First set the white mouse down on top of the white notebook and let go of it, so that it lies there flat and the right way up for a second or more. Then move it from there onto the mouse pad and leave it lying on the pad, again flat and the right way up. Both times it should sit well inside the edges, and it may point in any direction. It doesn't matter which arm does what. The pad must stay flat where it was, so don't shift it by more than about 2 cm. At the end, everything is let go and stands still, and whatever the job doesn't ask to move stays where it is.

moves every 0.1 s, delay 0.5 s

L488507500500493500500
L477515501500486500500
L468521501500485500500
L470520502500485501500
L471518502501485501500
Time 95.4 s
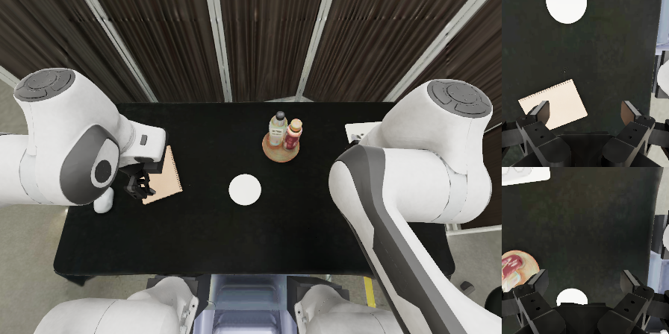C568 R559640294499600501494500400085e556557175 L437642300501600498497498400085e431556183

L471518502501485501500
L470520501500485500500
L470520502500485500500
L470519503500485500500
L470519502500485501500
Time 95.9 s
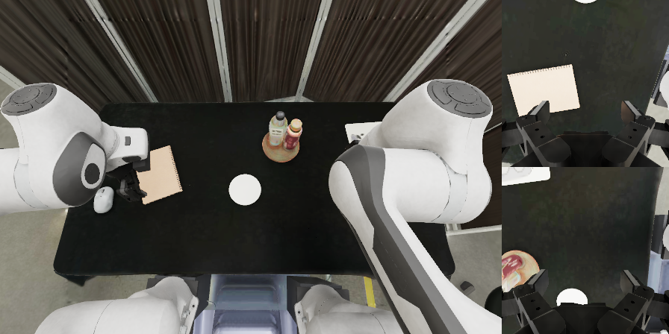C568 R559640294499600501494500400085e556557175 L425649300502600498523498403085e434555185

L470519502500485501500
L470519502500485501500
L470519501500484501500
L470519501500484501500
L470518502500485500500
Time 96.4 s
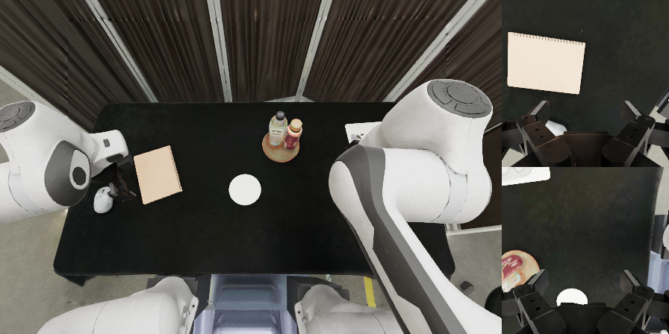C568 R559640294499600501494500400085e556557175 L409659301502600499550498413085e435552193

L470519503500485500500
L470518503500485501500
L471519503500485501500
L470519502500485500500
L469519502500485500500
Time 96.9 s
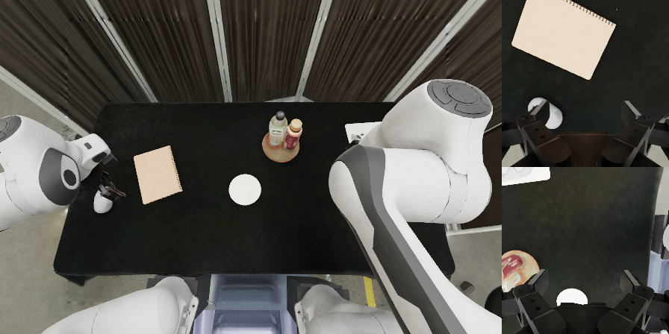C568 R559640294499600501494500400085e556557175 L393669301502600499573498432085e433550205

L470519502500485500500
L472520503500485501500
L473522503500485501500
L474523503500485500500
L485514502500491500500
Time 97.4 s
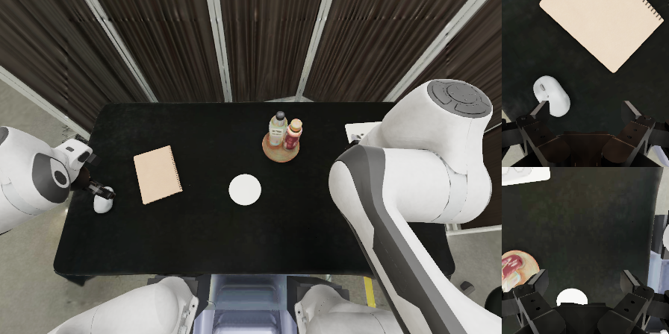C568 R559640294499600501494500400085e556557175 L377679301502600500590498456085e427549219

L488512502500493500500
L490513502500491500500
L487518501500491500500
L491513502500495500500
L497508502501495500500
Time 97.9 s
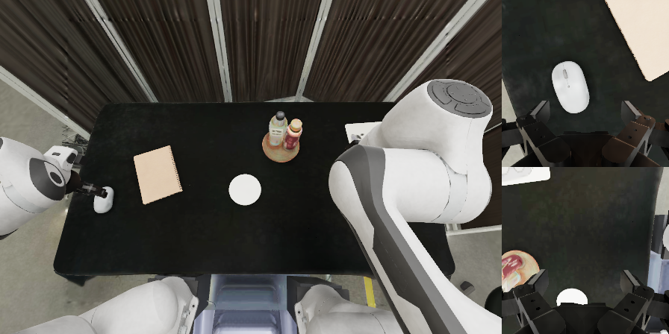C568 R559640294499600501494500400085e556557175 L363690302501600500598499482085e419551233

L499508501501495500500
L499511501500495500500
L499510501500496500500
L499507502500497501500
L499507501500496500500
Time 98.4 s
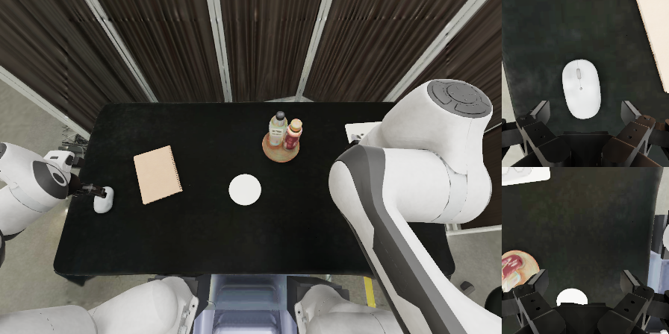C568 R559640294499600501494500400085e556557175 L358696302501600500600499495085e415554240

L500509501500496500500
L499507502
L499503502
hold
hold
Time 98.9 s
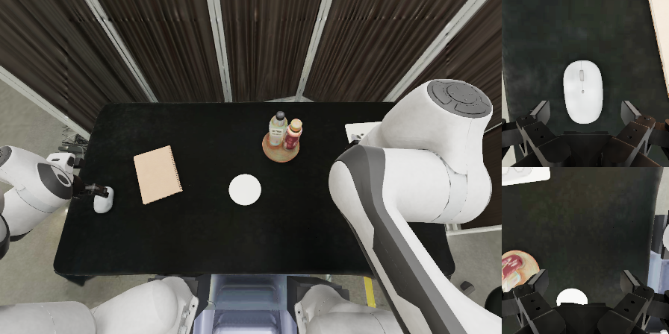C568 R559640294499600501494500400085e556557175 L358700302501600500600499503085e413555243

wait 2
L499510500500498500500
L498520498500496500500
L498526499
L499523501
L499514502500500500492
L498510500500500500492
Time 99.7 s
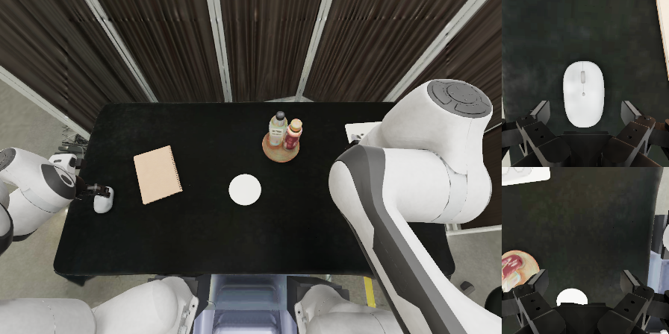C568 R559640294499600501494500400085e556557175 L357703302501600500600499506085e412557246

L498506500500501500460
L499504500500501500460
L500501501500500500460
L500500501501500500460
L500491500500500500460
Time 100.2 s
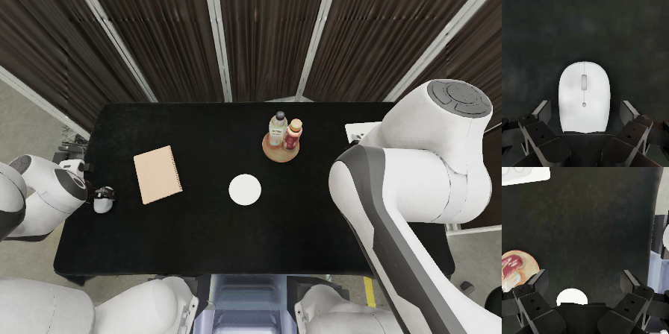C568 R559640294499600501494500400085e556557175 L357713302501600500600499509080e408561253

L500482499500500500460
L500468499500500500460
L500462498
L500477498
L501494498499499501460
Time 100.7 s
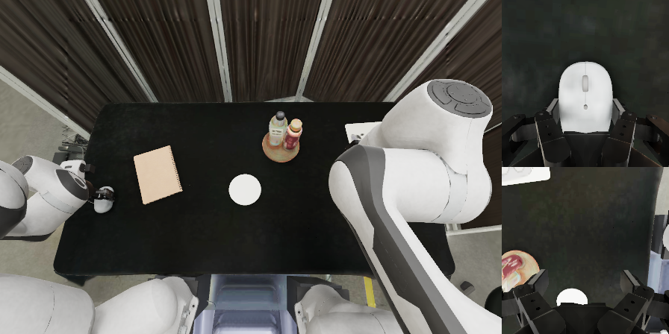C568 R559640294499600501494500400085e556557175 L357714302501600500600499509059e408561253

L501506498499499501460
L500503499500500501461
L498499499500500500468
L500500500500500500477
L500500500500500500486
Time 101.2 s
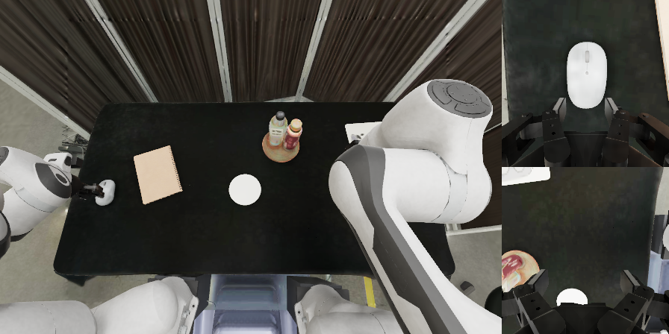C568 R559640294499600501494500400085e556557175 L357700302501600501600499509043e413555244

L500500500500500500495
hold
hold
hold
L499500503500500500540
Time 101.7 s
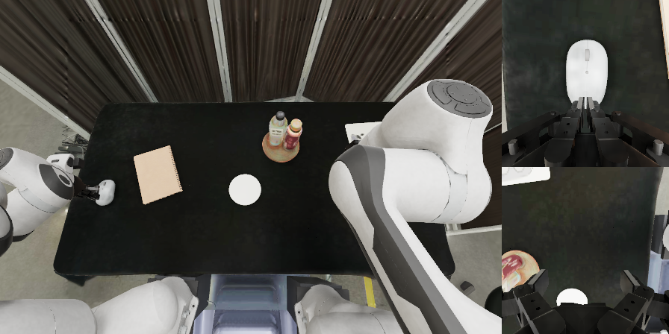C568 R559640294499600501494500400085e556557175 L357702302501600500600499509003e413556245

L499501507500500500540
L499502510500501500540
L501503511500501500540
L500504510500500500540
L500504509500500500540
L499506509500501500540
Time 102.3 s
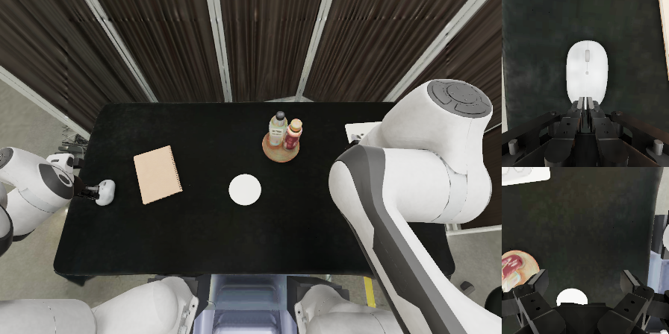C568 R559640294499600501494500400085e556557175 L357701303501600500600499509009e413556245

L500507508500501500538
L500509506500500500529
L500510504500500500521
L500510503500500500512
L499509502
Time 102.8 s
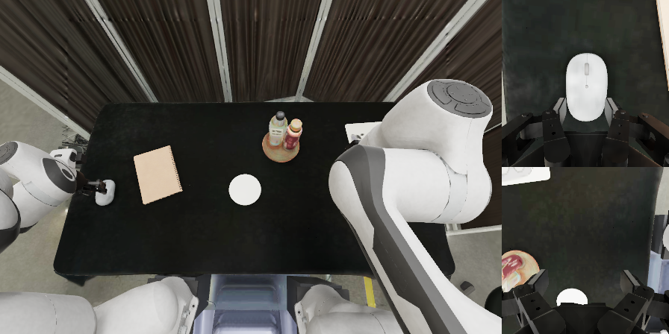C568 R559640294499600501494500400085e556557175 L356703307500600500600500508052e412558248

L499514501
L500519501
L500518501501500500492
L500512502501500500492
L499504501501500500460
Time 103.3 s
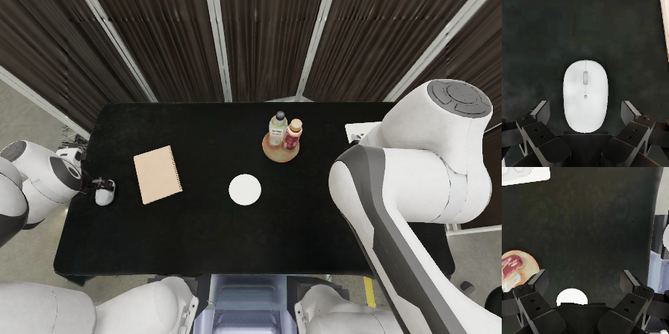C568 R559640294499600501494500400085e556557175 L357707309501600500600499507085e410560252

L500503501500500500460
L500503501500500500460
L500502501500500500460
L500492501500500500460
L500483501500500500460
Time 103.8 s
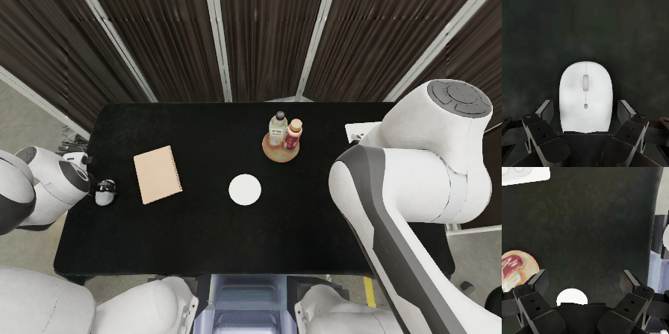C568 R559640294499600501494500400085e556557175 L356714309501600500600499508075e408563257

L500468500500500500460
L501461498
L501476498
L501494499
L501506499
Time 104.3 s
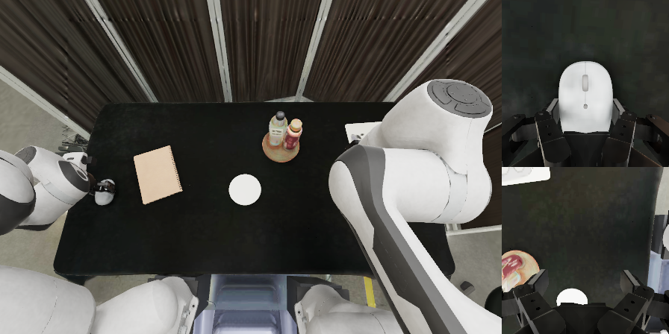C568 R559640294499600501494500400085e556557175 L356713309501600500600499507059e408563256

L500503501
L500498501
hold
hold
hold
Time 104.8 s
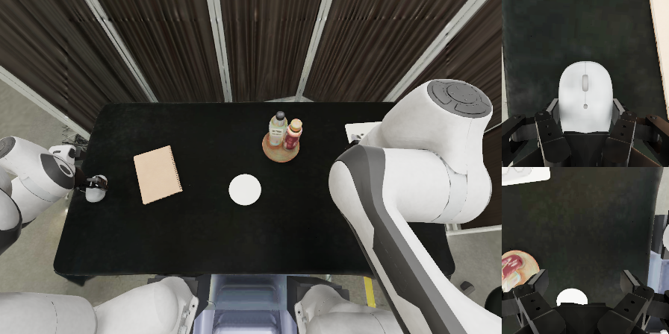C568 R559640294499600501494500400085e556557175 L356701309501600500600499507059e412557248

hold
L511500505500494500490
L523500510500488500490
L532499515500487500490
L531498514500487501490
L528498512500486501490
L530498512500486500490
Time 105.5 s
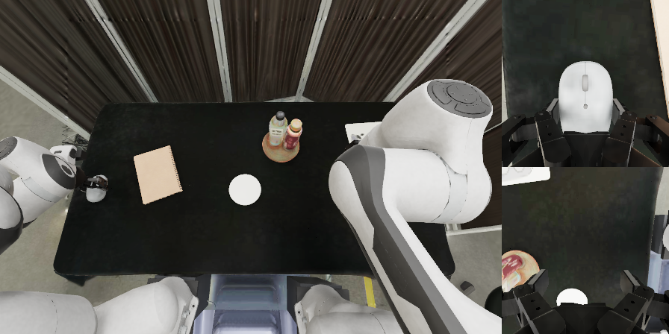C568 R559640294499600501494500400085e556557175 L357701309501600500600499509059e413557248

L531498513500486500490
L530498513500486500490
L530499512500486500490
L530499512500486500490
L530500513500487500490
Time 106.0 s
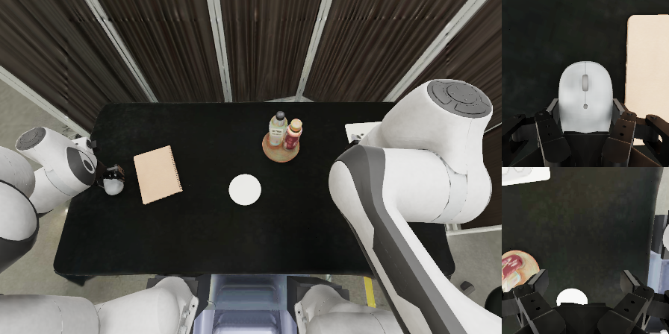C568 R559640294499600501494500400085e556557175 L372701316500600500594500534059e418556249

L530501514500487500490
L529505513500486500490
L525507512500488500490
L517506509500492500490
L511509506501493500490
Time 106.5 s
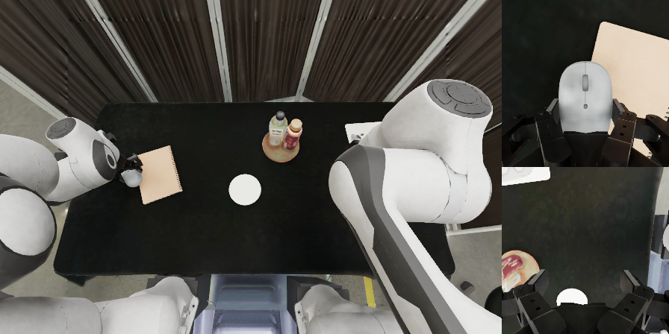C568 R559640294499600501494500400085e556557175 L388701323500600500582499558059e423556249

L507511504501493500490
L508514504500494500490
L508510505500495500490
L505505505500497500490
L502505502
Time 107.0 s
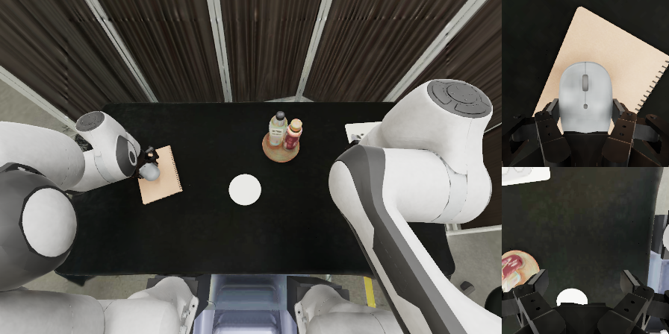C568 R559640294499600501494500400085e556557175 L400703328500600500568500573059e427557253

L500507501
L500508501
L501508501
L501506501
L500503502
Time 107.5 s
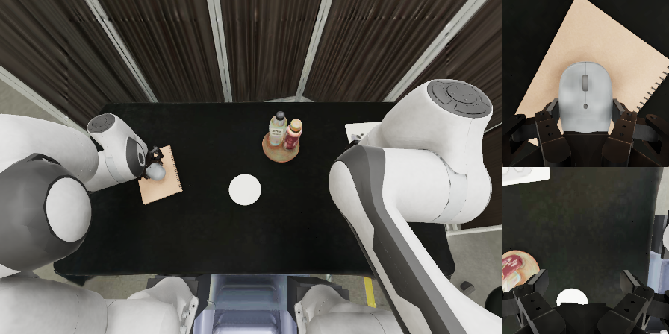C568 R559640294499600501494500400085e556557175 L403708329500600500562500579059e428559257

L500501502
hold
hold
hold
hold
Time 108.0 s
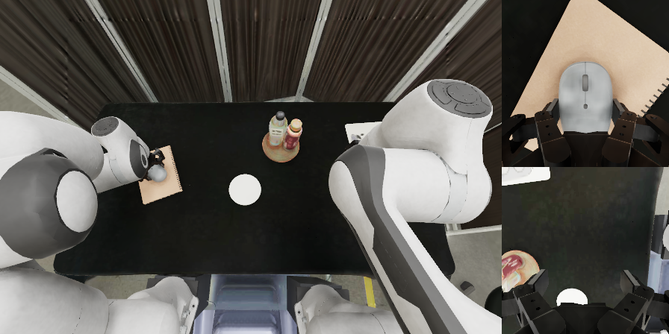C568 R559640294499600501494500400085e556557175 L403711329499600500561501579059e428561260

hold
hold
hold
hold
R487504503500501500500 L500501500501500500527
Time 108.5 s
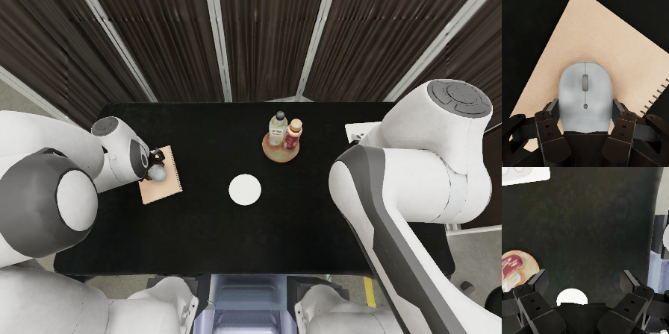C568 R559640294499600501494500400085e556557175 L403711329500600500561500579059e428561260

R474508506500503500500 L500502500501500500527
R465511508500504500500 L500501499500500500527
R467511508500504500500 L500500499500500500520
R469510508500504500500 L500487500500500500511
R467510508500503500500 L500474499
R470509508500503500500 L498464494
R475507507 L495464489
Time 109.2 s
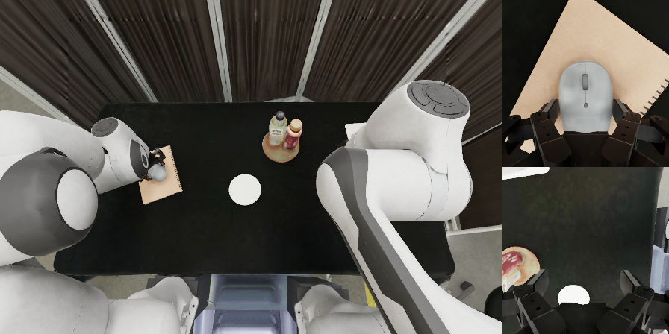C568 R552642295499600501492501400085e556556177 L403712330500600501561499579069e428561260

R479506505500502500500 L494469487
R478506505500503500500 L493471485
R478507505 L491472481
R478507506499502500500 L489472478
R487504504 L493483486
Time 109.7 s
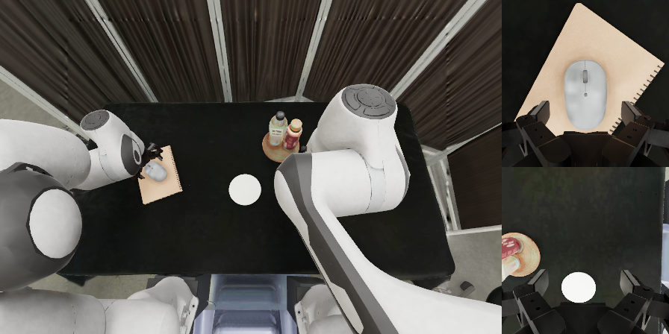C568 R536647299499600501486501401085e555553184 L403701329500600501562499579085e428556251

R485504505500502500500 L493485485
R480505505500503501500 L490485480
R476507505 L487479476
R473509507500503500500 L487477475
R471509508500504500500 L489482477
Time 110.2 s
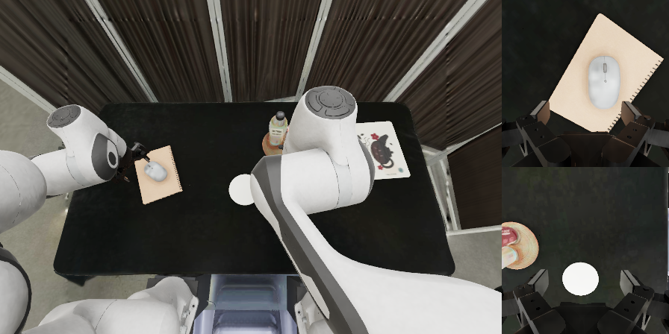C568 R526651301500600500483500402085e553551190 L398686321500600501561499579085e426551233

R465511507500503500500 L487482475
R466510509500504500500 L485480473
R468509509500504500500 L486480473
R467510508500503499500 L488481474
R467510509500503500500 L488481475
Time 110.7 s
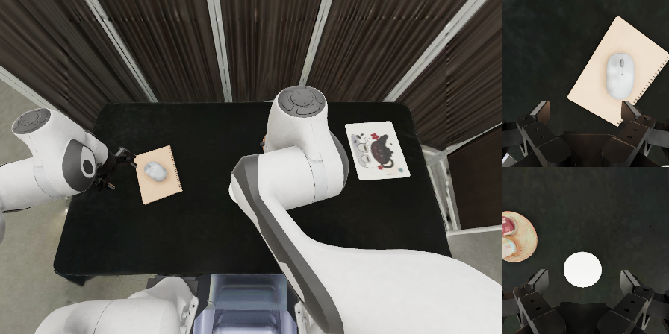C568 R515654304499600501478500402085e552550197 L393677312500600501561499579085e425549217

R468510509500504500500 L487481474
R468510509500504500500 L486481474
R467510508500503499500 L486481474
R466510508500503499500 L487480475
R468510509500504499500 L487481475
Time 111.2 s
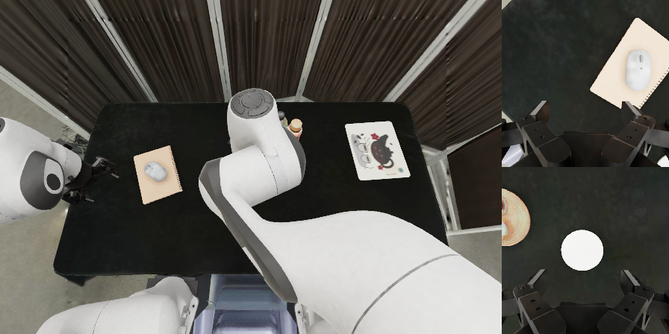C568 R497659307499600501472500404085e548549209 L386667299500600501561499579085e427551200

R468510510500504500500 L487481475
R467511509500504500500 L486481474
R467510509500503500500 L487480474
R467510508500503499500 L487480475
R467510509500504499500 L487481475
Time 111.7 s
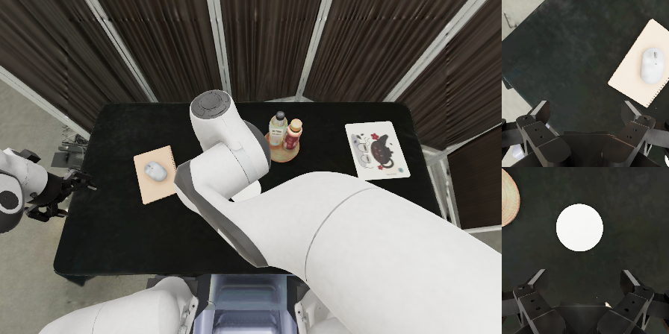C568 R480664311500600500466500406085e545551224 L379656286500600501561499579085e432555185

R467510509499504499500 L487481476
R467510509499503500500 L492489485
R468510509500503500500 L498497495
R468510509501504499500 L501504501
R468510508500504499500 L500502501
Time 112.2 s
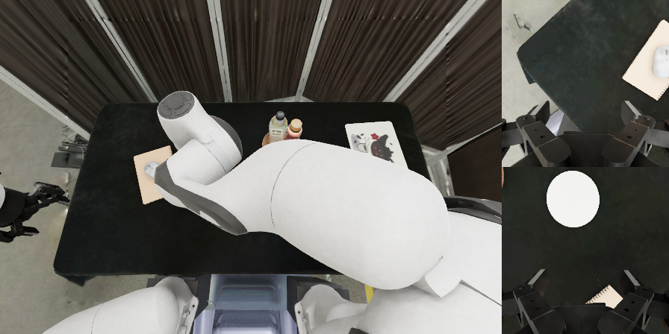C568 R463670315499600500460500408085e540556239 L372646274500600501561499579085e438560175

R468510509500504499500
R468510510500504499500
R467510509500503499500
R467510509500503500500
R468510510500504500500
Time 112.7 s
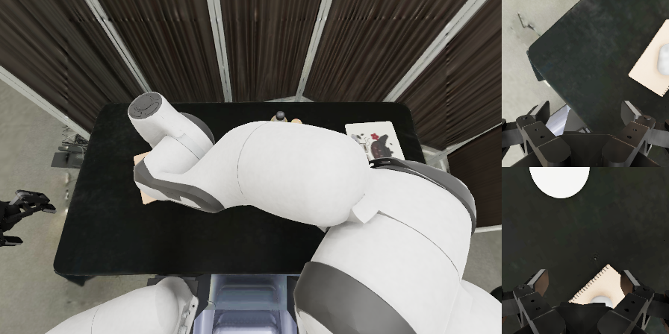C568 R446675319499600500454500411085e533564252 L369642269500600501562499579085e441562172

R468510510500504499500
R467511509500503499500
R467511509500503499500
R469514509500504499500
R470515509500504499500
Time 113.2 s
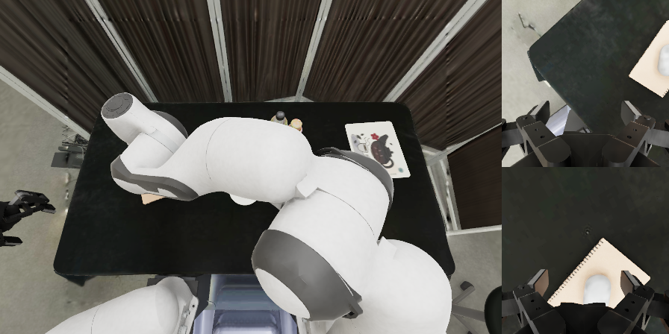C568 R429681323499600500449499414085e522576260 L369642269500600501561499579085e440562172

R482509506
R487510505500502500500
R489510505
R485515504500502500500
R489512503
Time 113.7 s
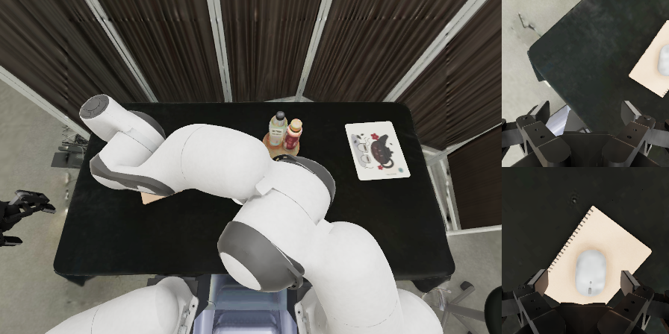C568 R412687326500600499443499418085e511590264 L369642269500600501561499579085e440562172

R496507503
R500506502500501499500
R500510501
R498510501500502500500
R498508502
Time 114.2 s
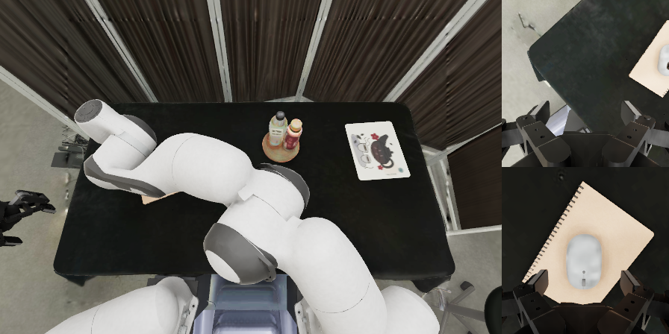C568 R405694328500600499441499419085e504601265 L369642269500600501561499579085e440562172

R499506501
R499508501
R498506501
R499503501
hold
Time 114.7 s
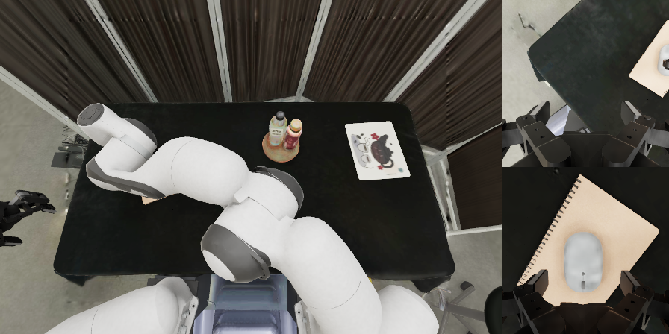C568 R404697329500600499439499421085e502605266 L369642269500600501561499579085e440562172

hold
hold
R499510503500499499500
R497520505500497499500
R497526504
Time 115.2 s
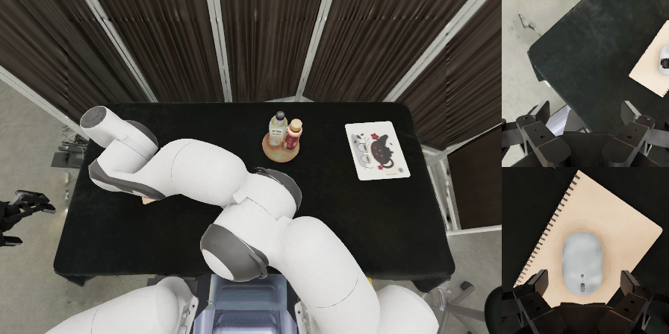C568 R403700329500600499439499421085e501607266 L369642269500600501561499579085e440562172

R498523502
R500513501501500501492
R500508501501500500492
R500506500500500500460
R500504500500500500460
R499501500500500500460
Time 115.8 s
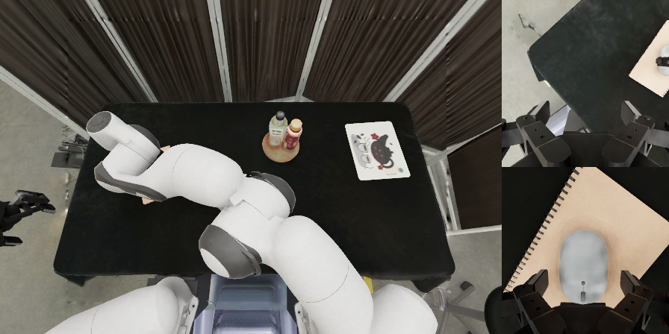C568 R403708330501600499441500419085e500613266 L369642269500600501561499579085e440562172

R500500500500500500460
R500492500500500500460
R500483500500500500460
R501469500499500500460
R501462498
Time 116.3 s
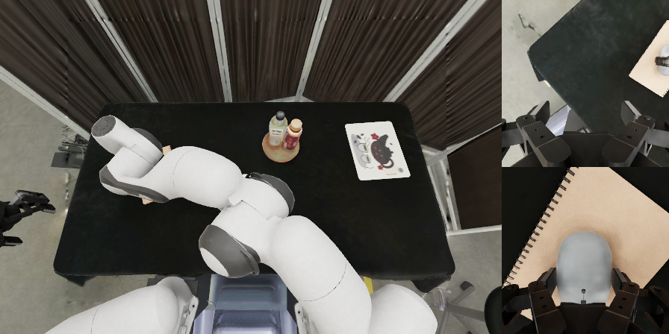C568 R403711330500600500441500419062e499615266 L369642269500600501561499579085e440562172

R501477499
R501495498
R501507499
R500503500
R500497501
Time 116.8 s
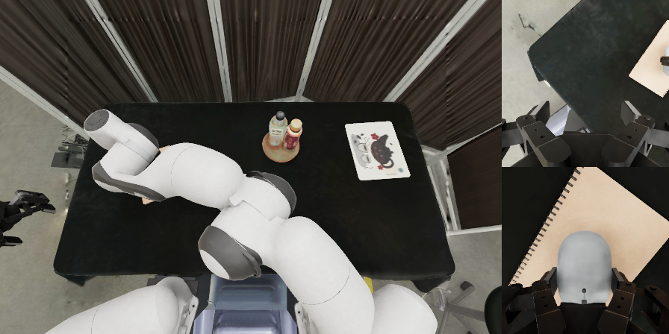C568 R402702330500600500441500419059e500611266 L369642269500600501561499579085e440562172

hold
hold
hold
hold
hold
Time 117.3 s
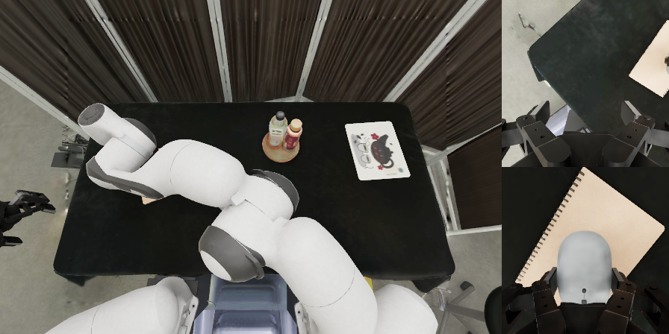C568 R403699330500600499441499419059e501608265 L369642269500600501561499579085e440562172

hold
R515501498
R529501495
R536500494
R534498493
R533500491
R535501491
R536499493
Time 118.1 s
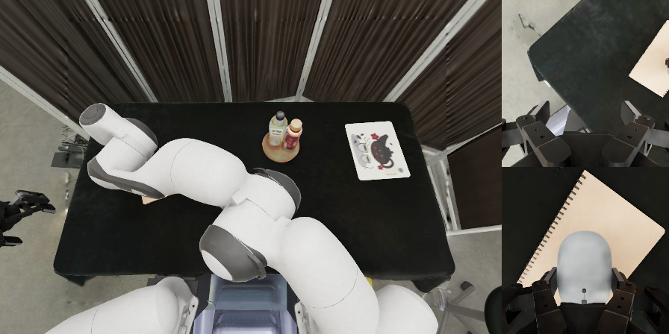C568 R406699330500600499441499419059e502605266 L369642269500600501561499579085e440562172

R535499493
R535500492
R535500492
R536500492
R535499492
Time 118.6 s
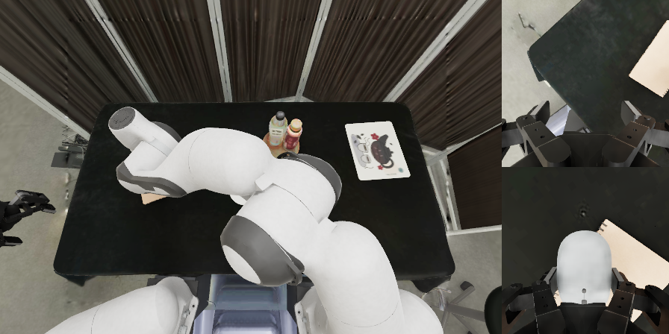C568 R424699327500600499441499419059e514588265 L369642269500600501561499579085e440562172

R535499492
R535499493
R535500493
R535500493
R535500492
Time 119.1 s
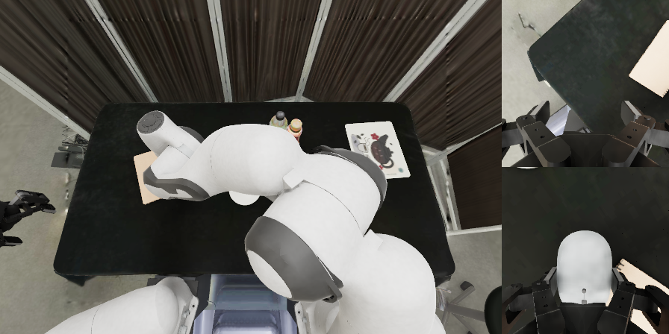C568 R442699324500600499441499419059e523577262 L369642269500600501561499579085e440562172

R534499492
R535499492
R535499493
R535500493
R534500493
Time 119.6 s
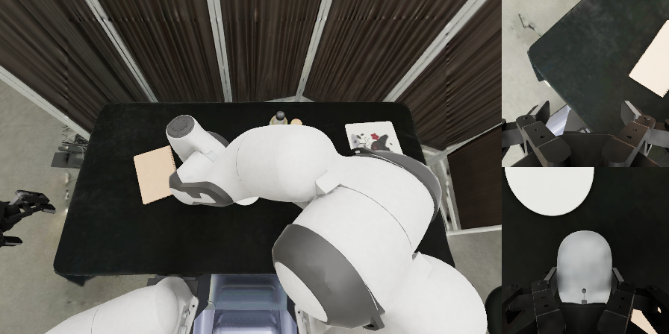C568 R460699321500600499441499419059e532569258 L369642269500600501561499579085e440562172

R535500492
R535499492
R535499494
R535499495
R535500495
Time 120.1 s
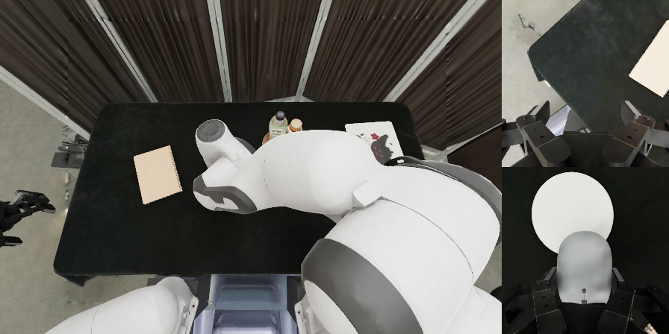C568 R478699317500600499441499419059e539562252 L369642269500600501561499579085e440562172

R536500496
R535500496
R534499497
R535499498
R535499500
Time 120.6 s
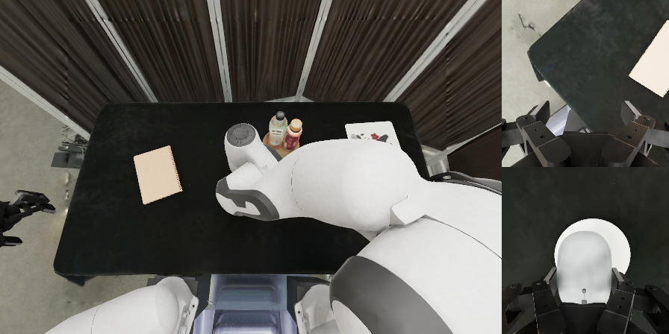C568 R495699315500600499441499419059e544558246 L369642269500600501561499579085e440562172

R535500500
R535500501
R535500501
R535500502
R534500503
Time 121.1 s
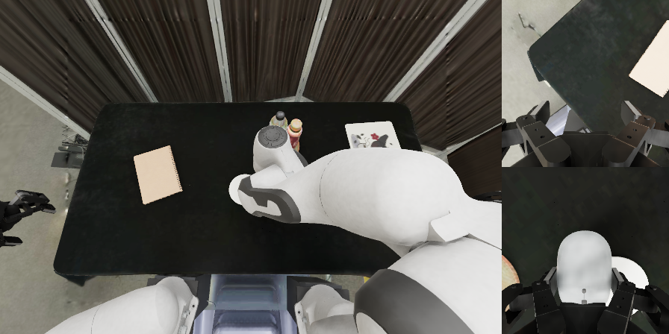C568 R513699314500600499441499419059e549555241 L369642269500600501561499579085e440562172

R534500505
R534499505
R534500506
R533500507
R533500508
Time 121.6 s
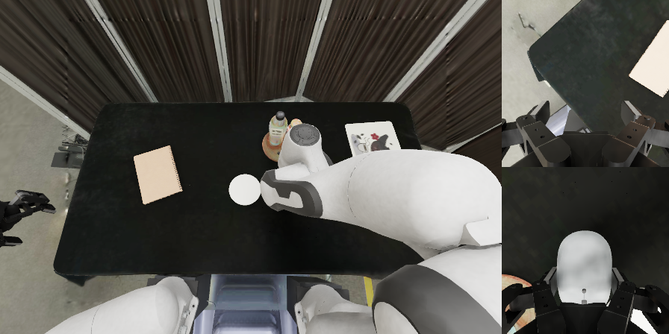C568 R532700315500600499441499419059e553554239 L369642269500600501561499579085e440562172

R533501510
R533501511
R532500511
R532500511
R532500512
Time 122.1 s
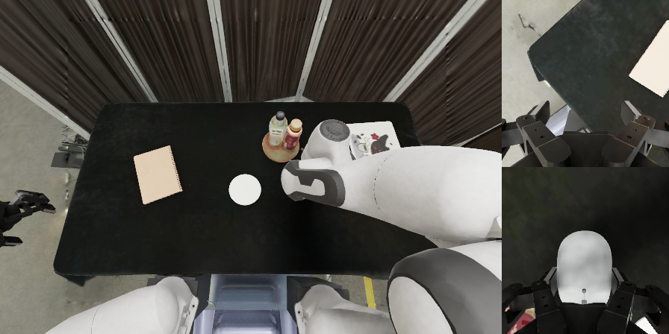C568 R550699318500600499441499419059e557554240 L369642269500600501561499579085e440562172

R531501513
R531501514
R531501514
R530501514
R530501515
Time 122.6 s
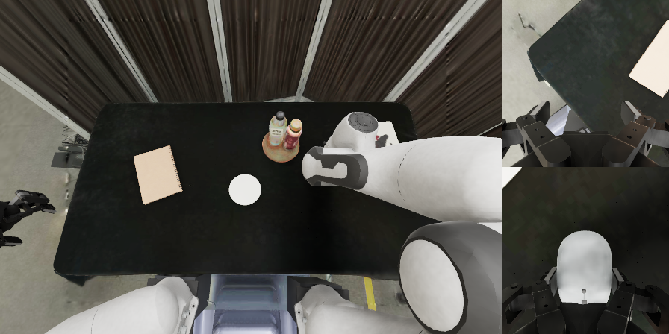C568 R567699324500600499441500419059e562556243 L369642269500600501561499579085e440562172

R530501515
R530500515
R531501515
R531501516
R530502515
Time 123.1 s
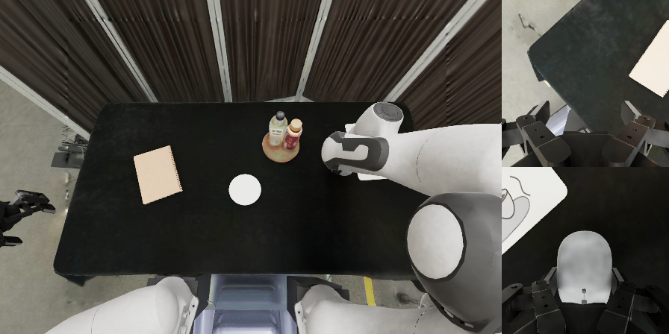C568 R583700332500600499441499419059e567559249 L369642269500600501561499579085e440562172

R531502515
R531502515
R530502516
R530503515
R530504515
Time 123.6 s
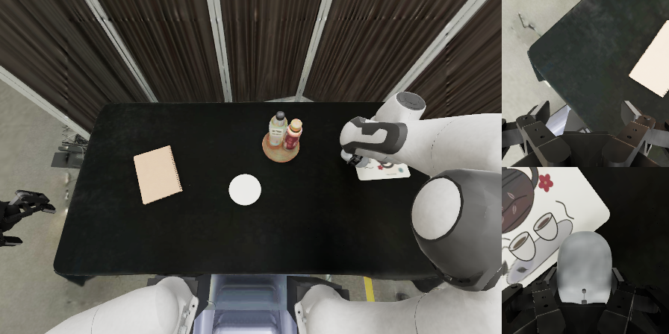C568 R600700340500600499441499419059e573563255 L369642269500600501561499579085e440562172

R531504515
R530507515
R525508513
R521509511
R517506508
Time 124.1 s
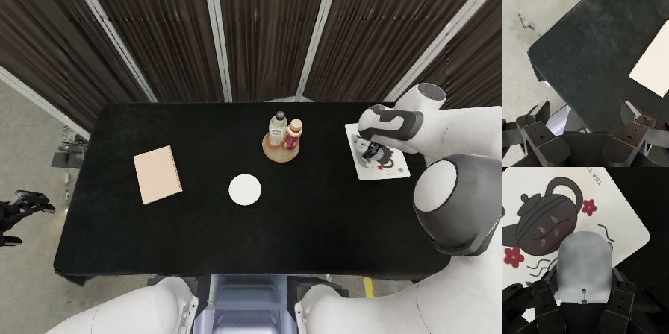C568 R616701348500600499441499419059e580570261 L369642269500600501561499579085e440562172

R511503505
R505505502
R502509501
R503510501
R504508502
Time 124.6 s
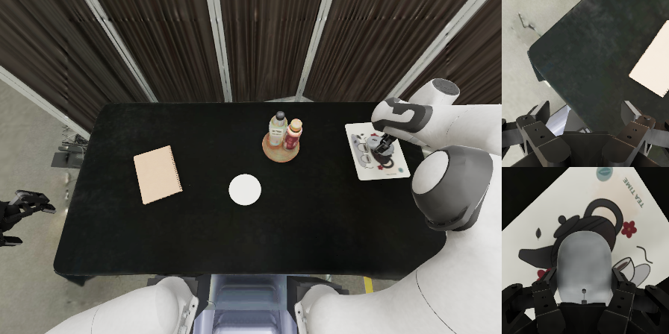C568 R629705354500600499441499419059e586578266 L369642269500600501561499579085e440562172

R503506501
R502506501
R502507501
R503505501
R502502500
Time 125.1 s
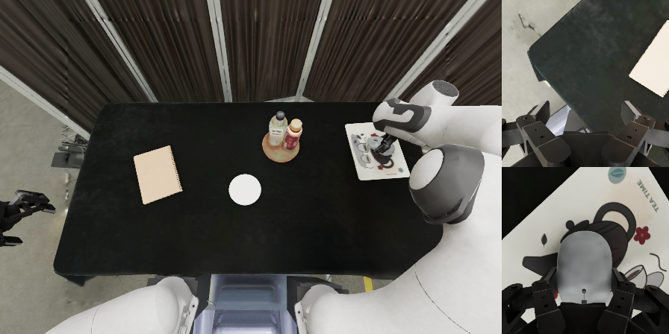C568 R632709356500600499441499419059e588582269 L369642269500600501561499579085e440562172

hold
hold
hold
R501501499500500500526
R501501499500500500526
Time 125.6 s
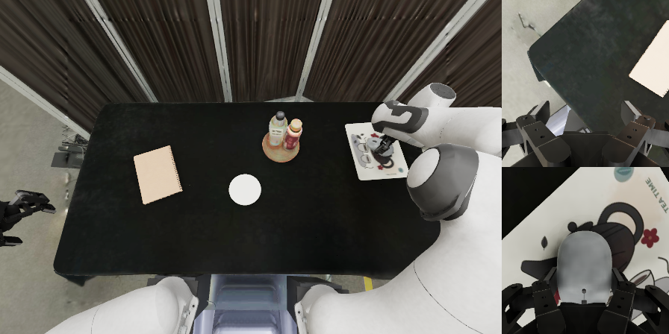C568 R632712356500600499441499419059e588584270 L369642269500600501561499579085e440562172

R500501500500500500526
R500500500501500500519
R500491500500500500511
R500482499
R500465499
R499456499
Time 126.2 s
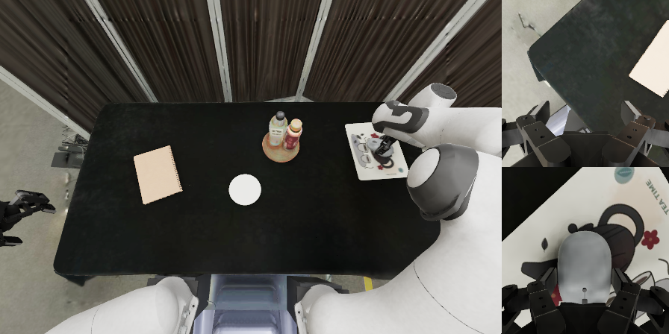C568 R633712356500600499441499419070e588584270 L369642269500600501561499579085e440562172

R499458498
R499463498
R500483498
R500496499
R500504500
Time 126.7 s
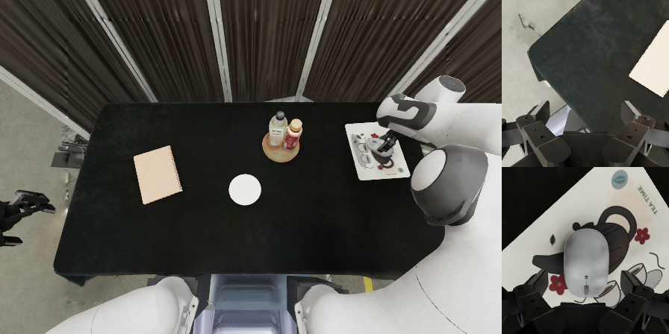C568 R633702357500600499441499419085e587580267 L369642269500600501561499579085e440562172

R500502501
hold
hold
hold
hold
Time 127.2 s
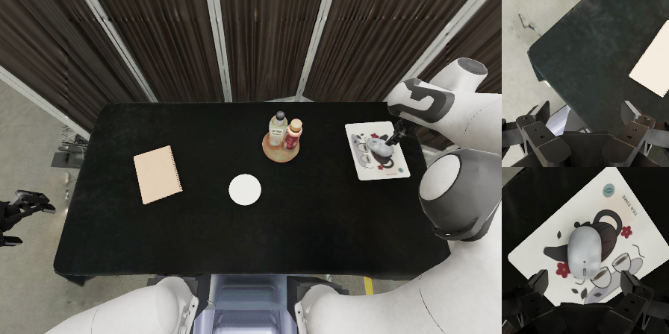C568 R633691356500600499441499419085e584574263 L369642269500600501561499579085e440562172

hold
hold
hold
hold
hold
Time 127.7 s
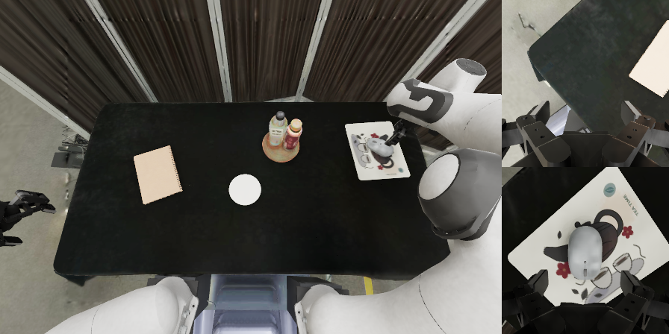C568 R633691356500600499441499419085e585574263 L369642269500600501561499579085e440562172

hold
hold
hold
hold
hold
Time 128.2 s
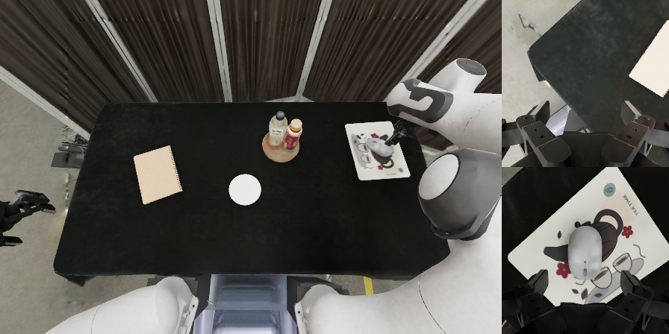C568 R633691356500600499441499419085e584574263 L369642269500600501561499579085e440562172

done
